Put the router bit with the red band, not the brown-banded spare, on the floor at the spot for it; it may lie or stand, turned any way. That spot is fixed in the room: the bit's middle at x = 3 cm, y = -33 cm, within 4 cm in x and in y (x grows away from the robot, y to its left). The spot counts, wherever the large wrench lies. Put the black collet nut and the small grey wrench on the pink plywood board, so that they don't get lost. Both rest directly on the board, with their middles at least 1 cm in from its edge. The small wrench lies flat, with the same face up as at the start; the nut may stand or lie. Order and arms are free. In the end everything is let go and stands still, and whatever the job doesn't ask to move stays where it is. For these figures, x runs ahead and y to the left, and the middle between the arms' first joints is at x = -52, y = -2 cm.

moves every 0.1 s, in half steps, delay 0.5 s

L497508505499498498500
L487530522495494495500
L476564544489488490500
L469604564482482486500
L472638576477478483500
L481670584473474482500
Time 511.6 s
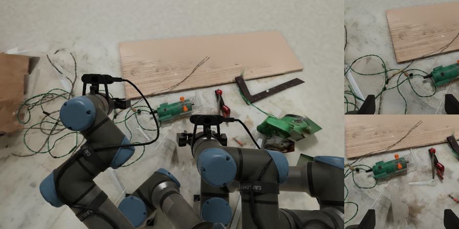C572 R528698295499588548600501501087 L454698324500588547600501498088

L495694582469470485500
L511714572468468488500
L527724557467468492500
L539724537470470496500
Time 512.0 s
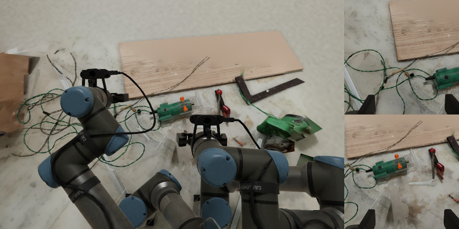C572 R528698295499588548600501501087 L450711332502591541600495506088

L548712518471472499500
L550690501474474503500
L547660490478478504500
L538622486485484504500
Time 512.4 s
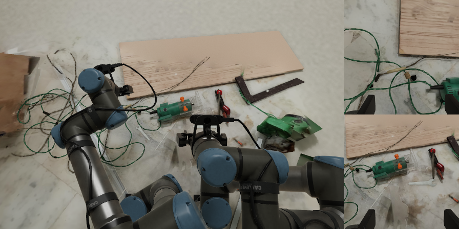C572 R528698295499588548600501501087 L449741345505597525597489524088

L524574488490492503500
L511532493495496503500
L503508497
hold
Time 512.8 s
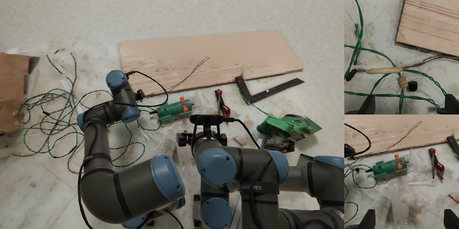C572 R528698295499588548600501501087 L458784350502600506589495545088

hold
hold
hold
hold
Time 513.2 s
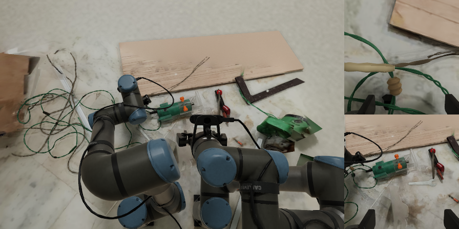C572 R528698295499588548600501501087 L461797348500600500587500550088

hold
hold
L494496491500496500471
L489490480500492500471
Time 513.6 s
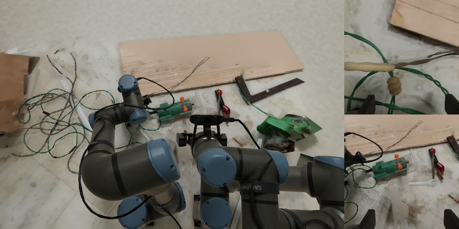C572 R528698295499588548600501501087 L462797348500600500587500550088

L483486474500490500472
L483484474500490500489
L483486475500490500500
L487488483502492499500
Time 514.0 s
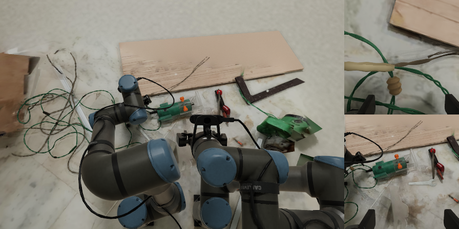C572 R528698295499588548600501501087 L462797348500600500587501550087

L487492481502492499485
L486496479500492500485
L483496475500490500486
L484496477500492500500
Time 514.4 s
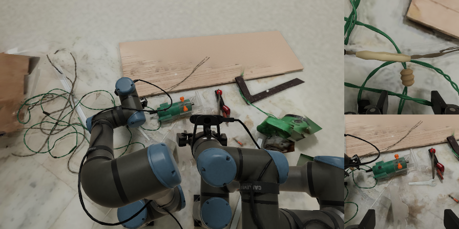C572 R528698295499588548600501501087 L459795344500600500584501555058

L484496479500492500500
L487496483500492500500
L490496484500494500500
L490498486500494500500
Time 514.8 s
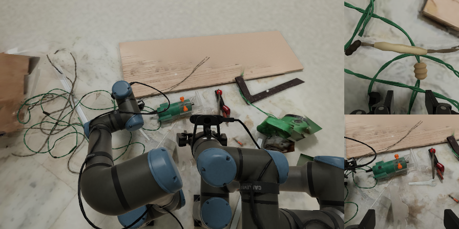C572 R528698295499588548600501501087 L457794340500600500581500559044

L493502487
L493504487500494500500
L491502490
L491502490502496499500
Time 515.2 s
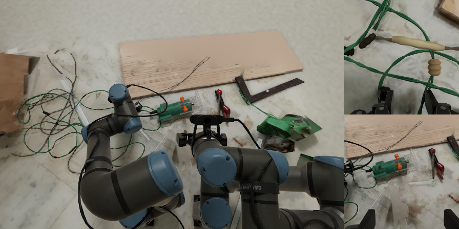C572 R528698295499588548600501501087 L454794336500600500577500563043

L492500492502496499500
L494500491
L494500493
L496502493500498500500
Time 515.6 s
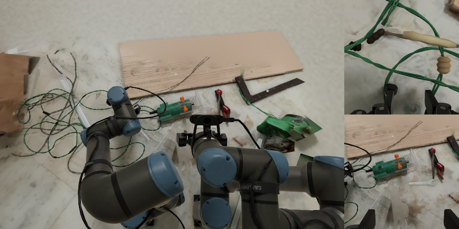C572 R528698295499588548600501501087 L453794334500600499576500566044

L495500495
L495500497500496500500
L495500497
L497500495
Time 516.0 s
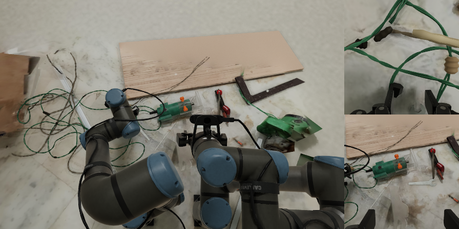C572 R528698295499588548600501501087 L452795332500600500574500567044

L497500495
L497500495501498502500
L495500497
L495500497
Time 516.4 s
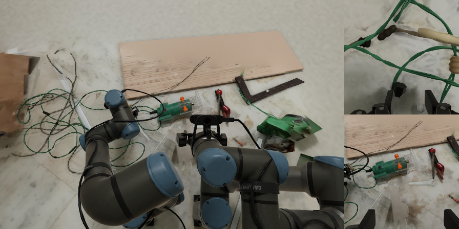C572 R528698295499588548600501501087 L451795331500600500573500568044

L497498497500498500500
L497498495
L497500495
L495500495
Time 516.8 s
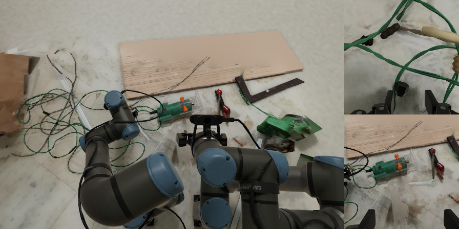C572 R528698295499588548600501501087 L451796330500600500572500569044

hold
hold
hold
hold
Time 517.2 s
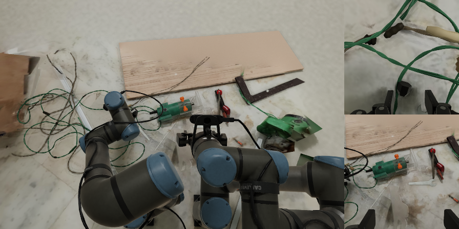C572 R528698295499588548600501501087 L450796329500600500572500570044

hold
hold
hold
L498506501
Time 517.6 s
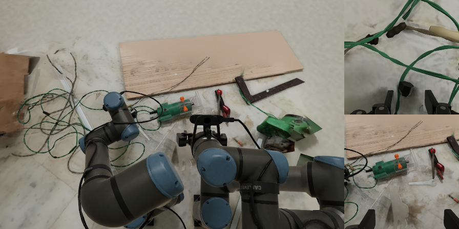C572 R528698295499588548600501501087 L450796329500600500571500570044

L494512500
L492518500
L492520500
L496518501
L498516501
L500512500
L500508500
L500504500500498500460
L500502500500498500460
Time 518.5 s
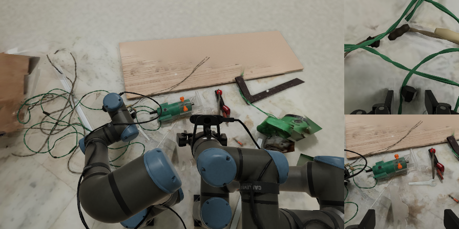C572 R528698295499588548600501501087 L448799329500600500571500570044

L500502500500498500460
L500502500500500500475
L500502500500500500479
L500502500500500500479
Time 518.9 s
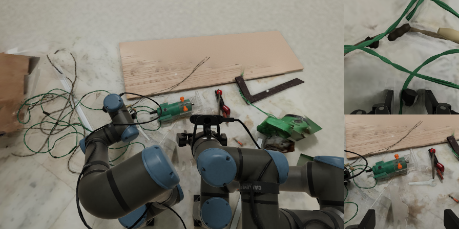C572 R528698295499588548600501501087 L448800329500600500571500570043

L500502500500500500479
hold
hold
hold
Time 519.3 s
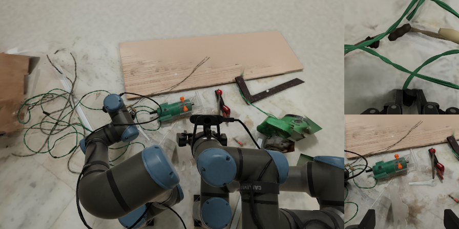C572 R528698295499588548600501501087 L448800329500600500571500570021

hold
L500484500
L500466500
L500448506
L501446512
L504448530
L507450542
L505468534
L504488514
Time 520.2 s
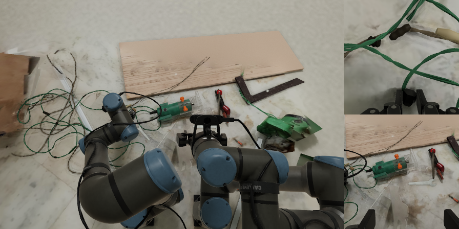C572 R528698295499588548600501501087 L448798329500600500571500570021

hold
hold
hold
L500498515
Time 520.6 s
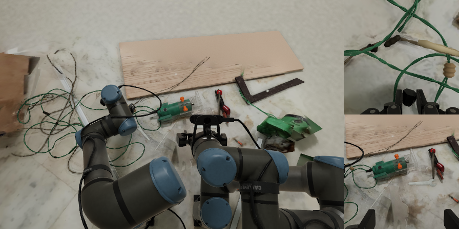C572 R528698295499588548600501501087 L449788334500600500571500570021

L499496552
L501494603500504500490
L510498646
L520508670500508500490
L532518674500506500490
L541526661499508498490
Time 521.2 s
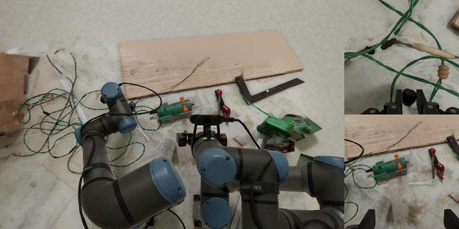C572 R528698295499588548600501501087 L449787336500600500571500570021

L541528630
L531522585
L514512536
L504502507
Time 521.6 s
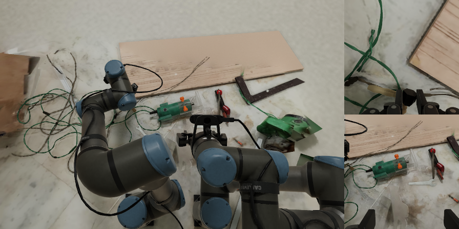C572 R528698295499588548600501501087 L451787363500600500573500568021

hold
hold
hold
L500504500
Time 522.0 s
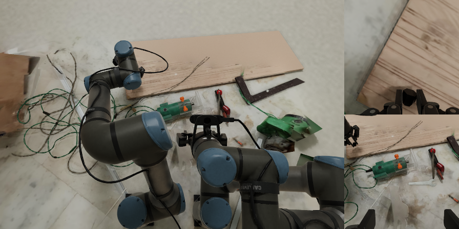C572 R528698295499588548600501501087 L457791384500600500575500566021

L500508500
L500514500
L500520500
L500520500
L500516500
L500512500
L500510500
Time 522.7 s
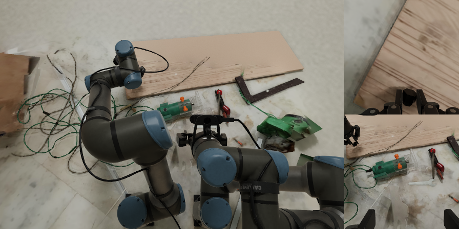C572 R528698295499588548600501501087 L457792385500600500575500566021

L500506500500500500518
L500502500500500500518
L500498500500500500518
L500496500500500500510
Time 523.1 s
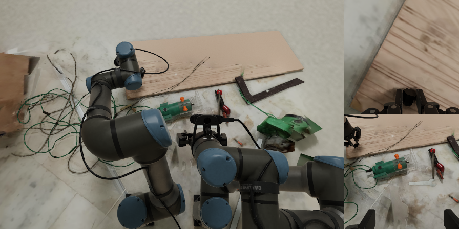C572 R528698295499588548600501501087 L457795385500600500575500566021

L500478500
L500458500
L501434487
L501426473
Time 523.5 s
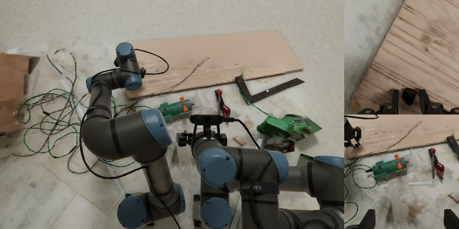C572 R528698295499588548600501501087 L457796385500600500575500566034

L502424452501500502507
L503428439501500502507
L501454458500500500506
L500480484
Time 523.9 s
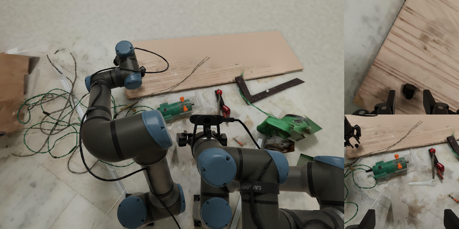C572 R528698295499588548600501501087 L458791384501600500575500566039

hold
hold
hold
R509508502
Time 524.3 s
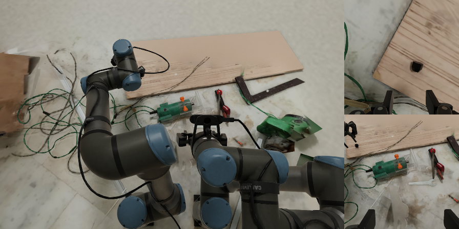C572 R528698295499588548600501501087 L458778376500600500575500566046

R516518504
R522524505
R522524505
R522524505
R522526506
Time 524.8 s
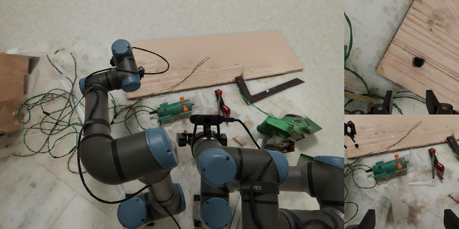C572 R528698295499588548600501501087 L458777375500600500575500566046

R520522505
R520522505498498501500
R519522503
R522524505498496499500
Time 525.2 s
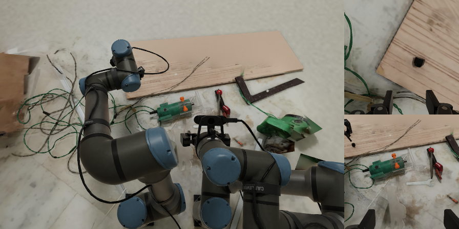C572 R532702296499588548600501501087 L458777375500600500575500566046

R522524505498496499500
R522524505498494499500
R522524505498494499500
R519520503
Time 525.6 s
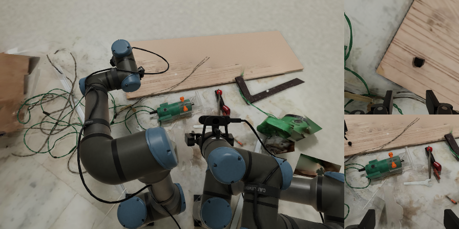C572 R535706297498588547600501501087 L458777375500600500575500566046

R520522505498496499500
R518524504495494497500
R522526505495492497500
R520526505495490497500
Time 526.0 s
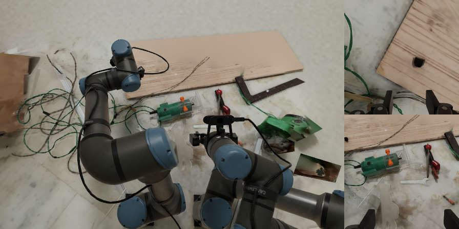C572 R539710298498589546600500503087 L458777375500600500575500566046

R522524505495490497500
R522524505495492497500
R518522504495494497500
R518524506496494499489
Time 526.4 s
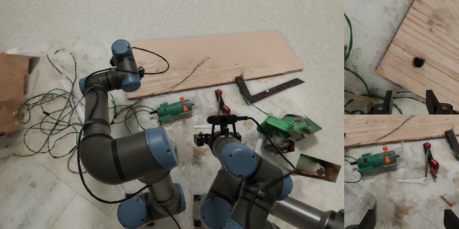C572 R543714299497590544600499508087 L458777375500600500575500566046

R518524506495492497489
R522526505495492497489
R520524505495490497500
R522526505496492499500
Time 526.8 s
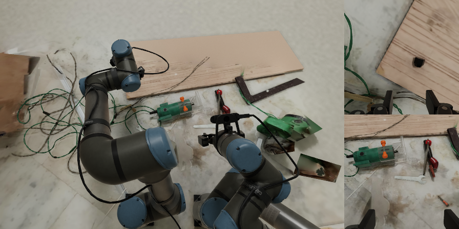C572 R547718299496591541599498513087 L458777375500600500575500566046

R522526505495492497500
R518522504495494497500
R518522506495492497493
R520524505496492499493
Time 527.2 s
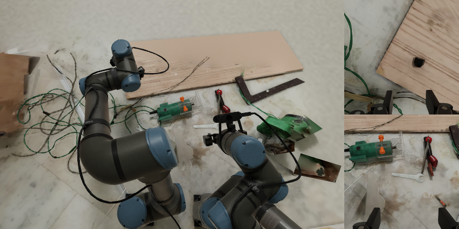C572 R550722300496592539598497518076 L458777375500600500575500566046

R522526505496490499494
R520526505495492497500
R520526505495492497500
R522526505495492497500
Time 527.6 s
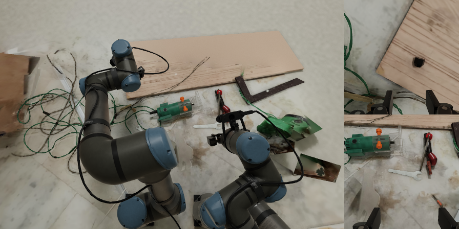C572 R554727301495593536597496523076 L458777375500600500575500566046

R519522503496492499500
R518522504496492499493
R518524506495492497493
R522526505495492497493
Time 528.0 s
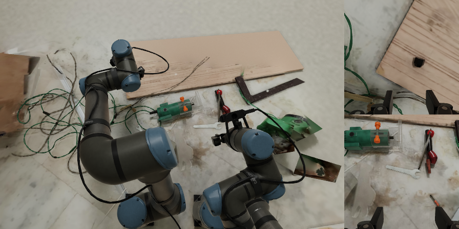C572 R557730302494594534596496528069 L458777375500600500575500566046

R522526505495492497500
R522526505496492499500
R520526505495492497500
R518522504495492497500
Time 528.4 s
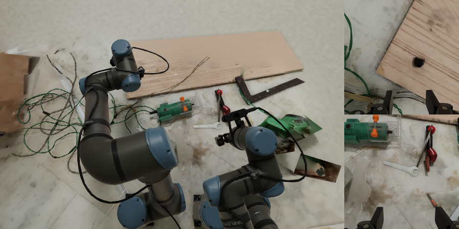C572 R561735303494595530594496534066 L458777375500600500575500566046

R518524504495492497493
R518526504496492499493
R519528503496492499494
R518526504496492499500
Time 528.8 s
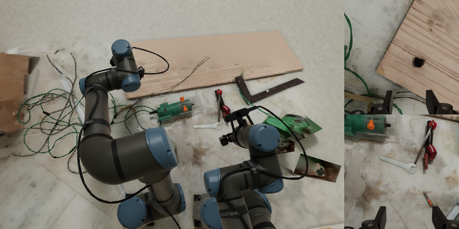C572 R565739304494596527592495539062 L458777375500600500575500566046

R519528503495492497500
R520528505495492497500
R518524504495492497500
R516524504496492499493
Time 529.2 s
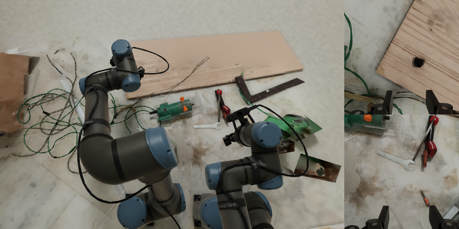C572 R569744305494597524590495543055 L458777375500600500575500566046

R515526502496492499493
R517530502496492499493
R517530502495492497500
R517530502495492497500
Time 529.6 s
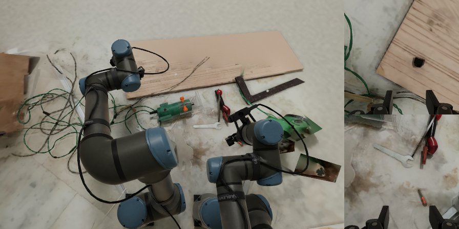C572 R572748305494598521588495548055 L458777375500600500575500566046

R518530504495492497500
R515526502495492497500
R513526503496492499500
R515526502496492499500
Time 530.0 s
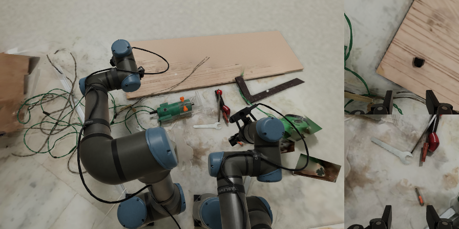C572 R575753306494598519585495553048 L458777375500600500575500566046

R515530502496492499500
R515530502495492497500
R515532500495492497500
R517532502495492497500
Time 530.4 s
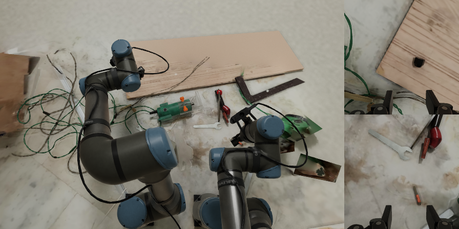C572 R578758306495599515582495557048 L458777375500600500575500566046

R513526501495494497500
R513526501495492497500
R511528501495492497500
R513534501496492499500
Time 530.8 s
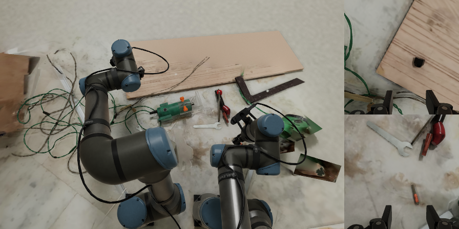C572 R580763307495599512579496561048 L458777375500600500575500566046

R513532501495492497500
R512532499495492497500
R513532501495490497500
R511528501496492499500
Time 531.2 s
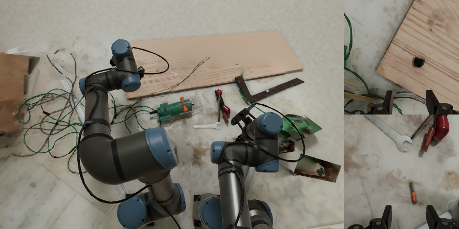C572 R582767307496599510576497565048 L458777375500600500575500566046

R510528499496492499500
R508528500495494497500
R510532499495492497500
R510532499495492497500
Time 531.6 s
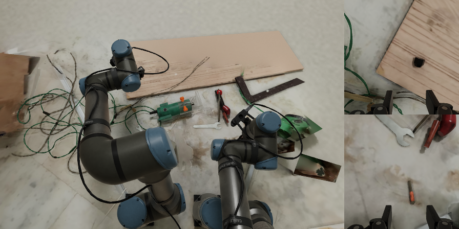C572 R585774308497600506572498569048 L458777375500600500575500566046

R508532500496492499500
R508530500495492497500
R508528500498492499500
R506518498
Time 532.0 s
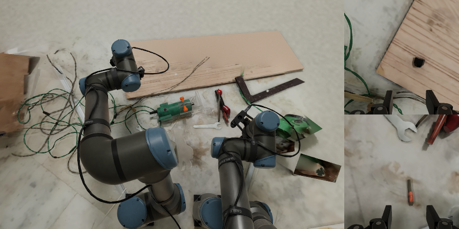C572 R586778308498600504569499572048 L458777375500600500575500566046

R504518499
R504518499
R504522499
R503518497
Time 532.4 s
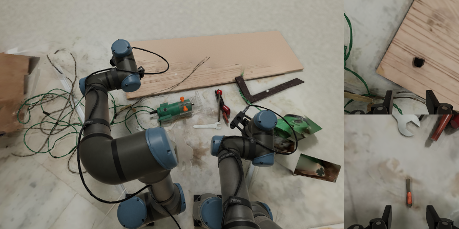C572 R588784308499600501565500576048 L458777375500600500575500566046

R501516498
R502514499
R502514499
R504512499
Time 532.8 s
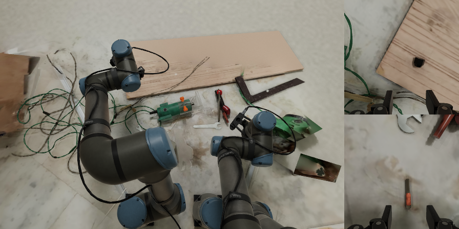C572 R589787308500600501563500577048 L458777375500600500575500566046

R503512497
R502510499
R501510498
R502508499
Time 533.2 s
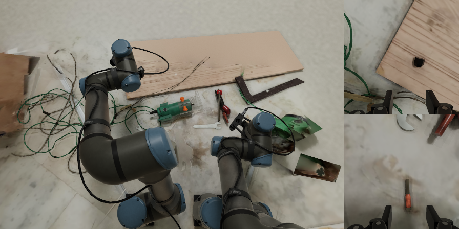C572 R589790308500600501563500577048 L458777375500600500575500566046

R501508498
R500508500
R499508498
R502508499
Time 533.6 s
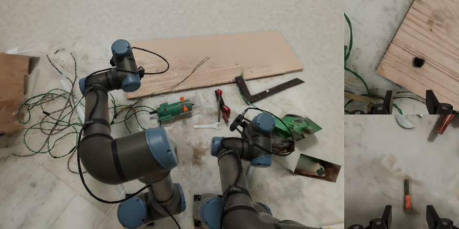C572 R590792308500600501563500577048 L458777375500600500575500566046

R501506498
R502506499
R500506500498500499500
R500508500
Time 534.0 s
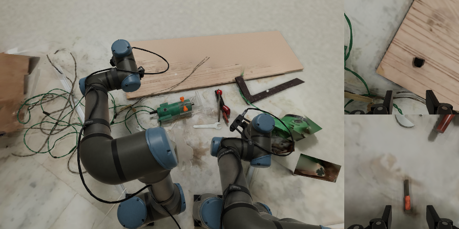C572 R590793308500600501563500577048 L458777375500600500575500566046

R502506499
R502506499
R502506499
R499506498
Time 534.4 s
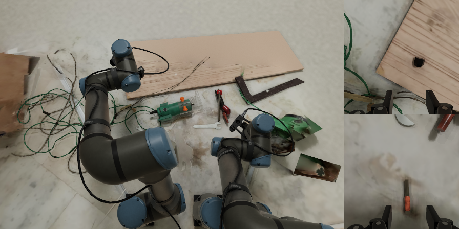C572 R590794308500600501563500577048 L458777375500600500575500566046

R499502498
R499502498
hold
hold
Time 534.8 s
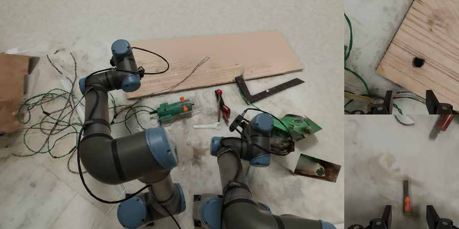C572 R590795308500600500563500577048 L458777375500600500575500566046

hold
hold
R500510500500496500500
R498522501500494500500
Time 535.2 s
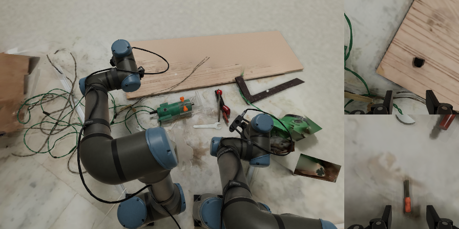C572 R590796308500600500563500577048 L458777375500600500575500566046

R498526499
R498524499
R498518499
R498514501
R500508500
R500506500
R500504500500500500460
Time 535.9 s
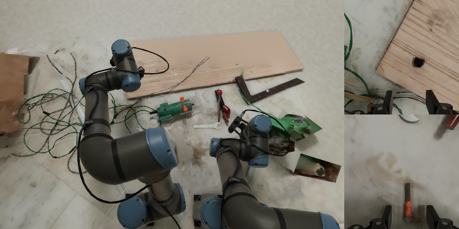C572 R590799308500600500562500579048 L458777375500600500575500566046

R500502500500500500460
R500500500500500500460
R500500500500500500468
R500500500500500500484
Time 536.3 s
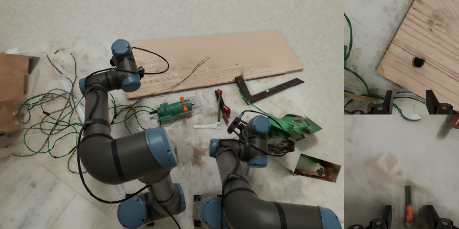C572 R590801308500600500561500579048 L458777375500600500575500566046

R500500500500500500492
R500500500500500500492
R500500500500500500492
hold
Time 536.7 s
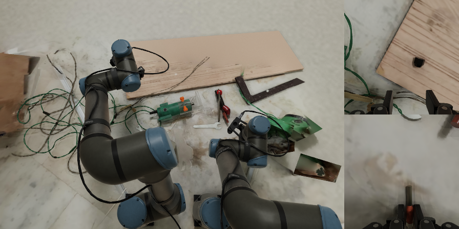C572 R590802308500600500561500579012 L458777375500600500575500566046

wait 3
R500482500
R500464500
R501432520
R500416539
R500406568
R497408583
R497442561
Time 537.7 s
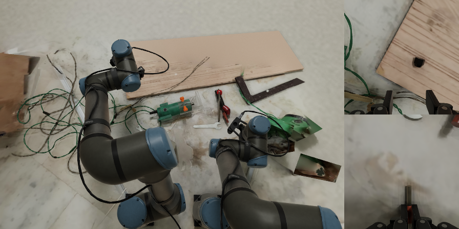C572 R590801307500600499561500579008 L458777375500600500575500566046

R498476525
hold
hold
hold
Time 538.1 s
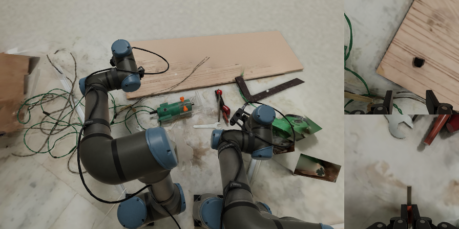C572 R590788313500600499561500579008 L458777375500600500575500566046

R501500510500496500492
R500502537500484500492
R500504577500466500492
R499510612500450500492
R499520635500442500492
R497530644500438500492
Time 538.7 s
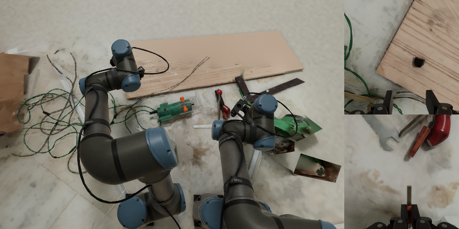C572 R590780321500600500561500579008 L458777375500600500575500566046

R496538640500438500492
R494542624500442500492
R495538599500454500492
R496528563500470500492
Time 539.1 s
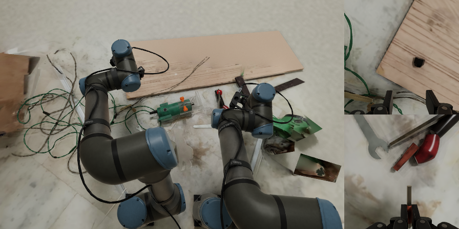C572 R589782336500600500542500591008 L458777375500600500575500566046

R499512529500488500492
R498504509
R501498502
R500500500
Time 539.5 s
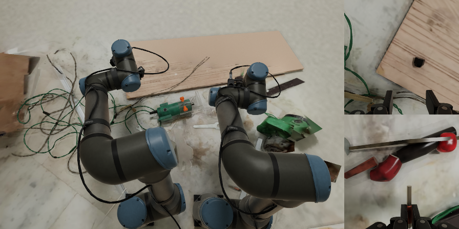C572 R589788360500600500506500600008 L458777375500600500575500566046

hold
R500508500
R500518500
R500526500
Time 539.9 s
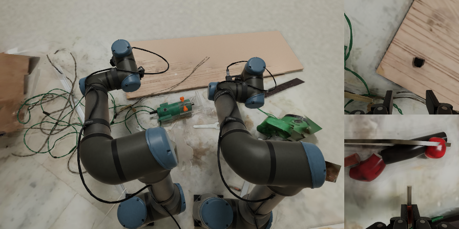C572 R588791366500600500497500600008 L458777375500600500575500566046

R499528498
R499528498
R499528498
R500526500
R500524500
R499518498
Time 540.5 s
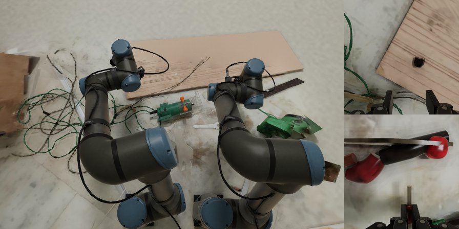C572 R588794366500600500497500600008 L458777375500600500575500566046

R499514498
R499510498
R500510500
R499506498500498500521
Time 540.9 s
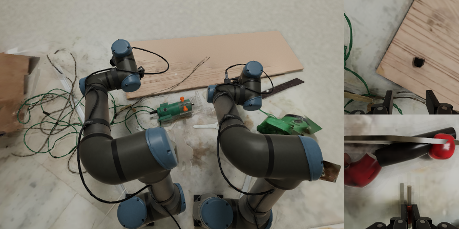C572 R588799366500600500497500600008 L458777375500600500575500566046

R499502498500498500521
R499498498500500500521
R500494500500500500510
R500468500
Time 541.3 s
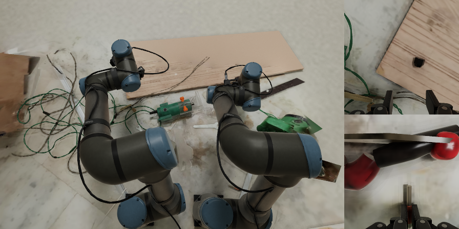C572 R588801366500600500497500600008 L458777375500600500575500566046

R501440502
R501404502
R501386502
R500418500
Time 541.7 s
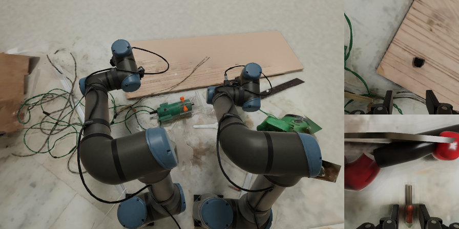C572 R588801365500600500496500600029 L458777375500600500575500566046

R501464502
hold
hold
L502502491
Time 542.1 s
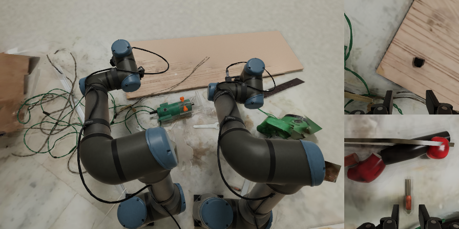C572 R588790365500600499496501600029 L458777375500600500575500566046

L505508465
L513516430
L520526397
L528534372
L533542353
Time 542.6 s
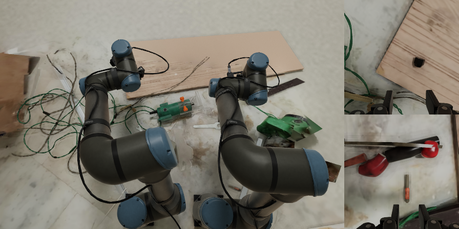C572 R588783366500600500496500600029 L458777375500600500575500566046

L538548341
L540552338
L539552349
L535546369
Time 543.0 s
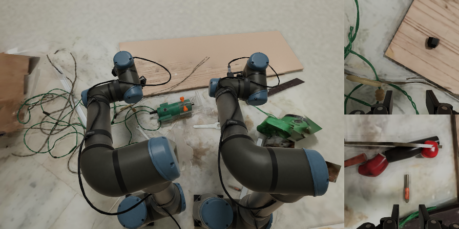C572 R588783366500600500496500600029 L461781361501600499575500566046

L529538397
L519522433
L507510471
L500500494
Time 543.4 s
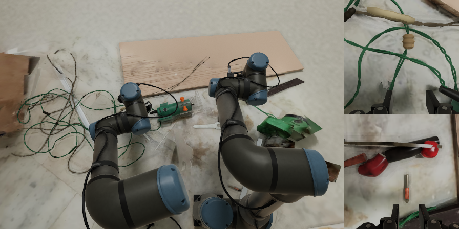C572 R588783366500600500496500600029 L468791332501600499575500566046

hold
hold
hold
L500506500
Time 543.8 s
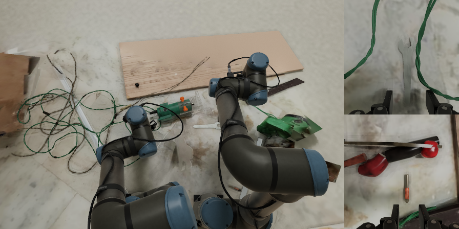C572 R588783366500600500496500600029 L473797315501600500575500566046

L502512499
L502520499
L503522497
L501518498
L501514498
L500510500
L502508499
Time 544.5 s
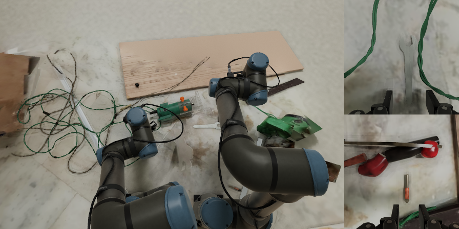C572 R588783366500600500496500600029 L473798314500600500575500566046

L500504500500500500460
L502502499500500500460
L500502500500500500460
L500502500500500500472
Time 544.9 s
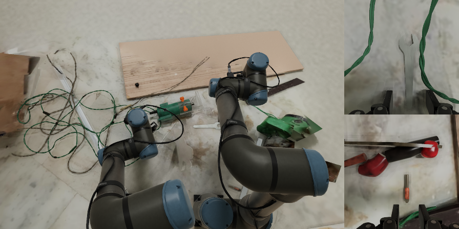C572 R588783366500600500496500600029 L473801314500600500575500566046

L499502498500500500488
L501502498500500500492
L501502498500500500492
L501502498500500500492
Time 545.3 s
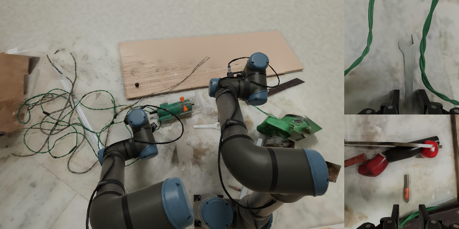C572 R588783366500600500496500600029 L473802314500600500575500566028

hold
hold
hold
hold
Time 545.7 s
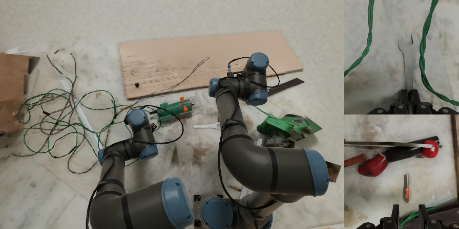C572 R588783366500600500496500600029 L473802314500600500575500566008

L501482498
L501464498
L500448506
L501448510
L501448529
L503450543
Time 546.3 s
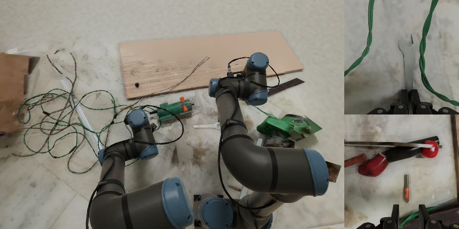C572 R588783366500600500496500600029 L473802314500600500575500566008

L501468535
L501488512
hold
hold
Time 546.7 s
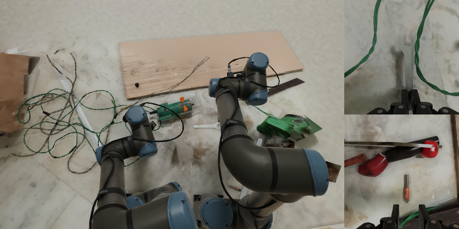C572 R588783366500600500496500600029 L473793315500600500575500566008

hold
hold
L499498511
L496492540
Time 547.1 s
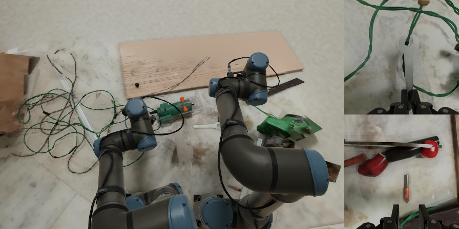C572 R588783366500600500496500600029 L473788320500600500575500566008

L493486585
L492484624
L493488655
L499496674
L507508682
L514522676
L520532662
L522536639
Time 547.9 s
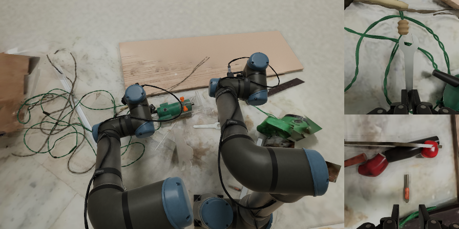C572 R588783366500600500496500600029 L472786336500600500575500566008

L520534606
L515526564
L507514527
L503504505
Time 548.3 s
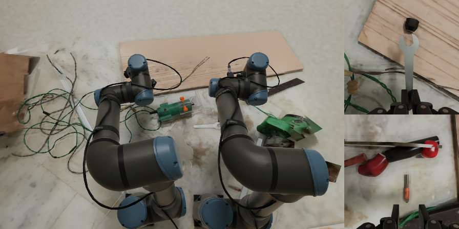C572 R588783366500600500496500600029 L473787369500600501575500566008

hold
hold
hold
L502504501
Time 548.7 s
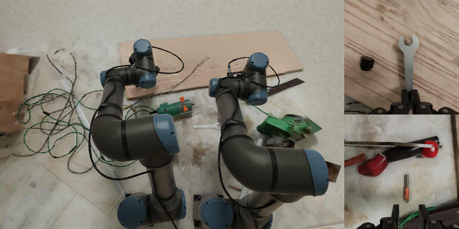C572 R588783366500600500496500600029 L476792386500600500575500566008

L502508501
L501516502
L500520500
L499520498
L500516500
L500512500
L500510500
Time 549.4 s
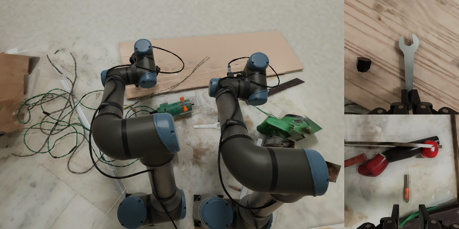C572 R588783366500600500496500600029 L476793387500600500575500566008

L500506500500500500520
L500504500498500501520
L500500500500500500520
L500498500500500500510
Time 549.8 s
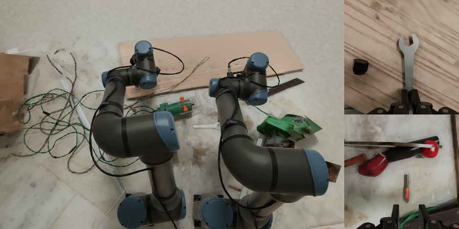C572 R588783366500600500496500600029 L476796387500600500575500566008

L500470500
L500440500
L501402502
L501386502
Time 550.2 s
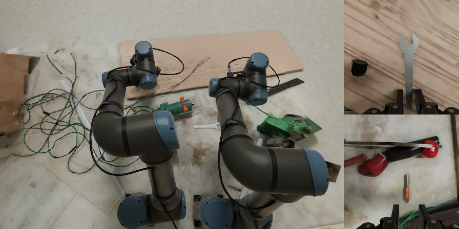C572 R588783366500600500496500600029 L476797387500600500575500566024

L499418502
L500464500
hold
hold
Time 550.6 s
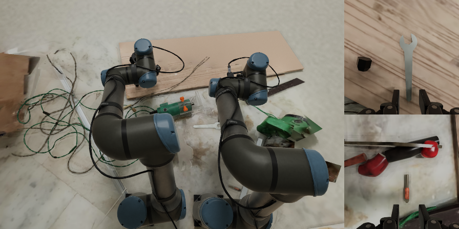C572 R588783366500600500496500600029 L476791387500600500575500566029

hold
hold
hold
hold
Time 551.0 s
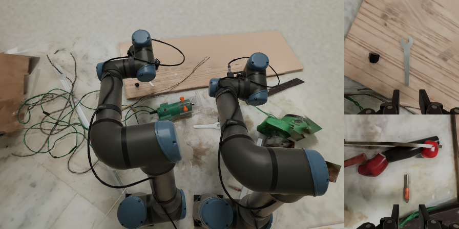C572 R588783366500600500496500600029 L476778387500600500575500566029

hold
hold
hold
hold
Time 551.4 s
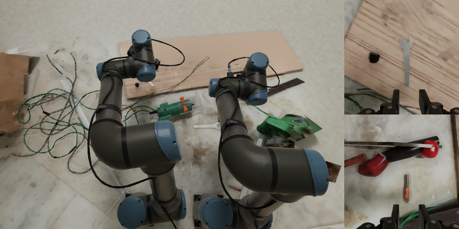C572 R588783366500600500496500600029 L476778387500600500575500566029

hold
hold
hold
hold
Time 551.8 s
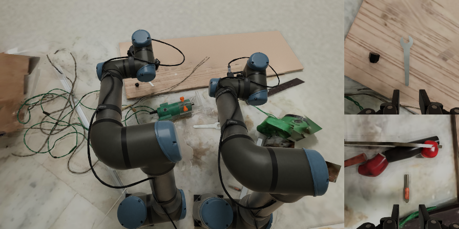C572 R588783366500600500496500600029 L476778387500600500575500566029

done
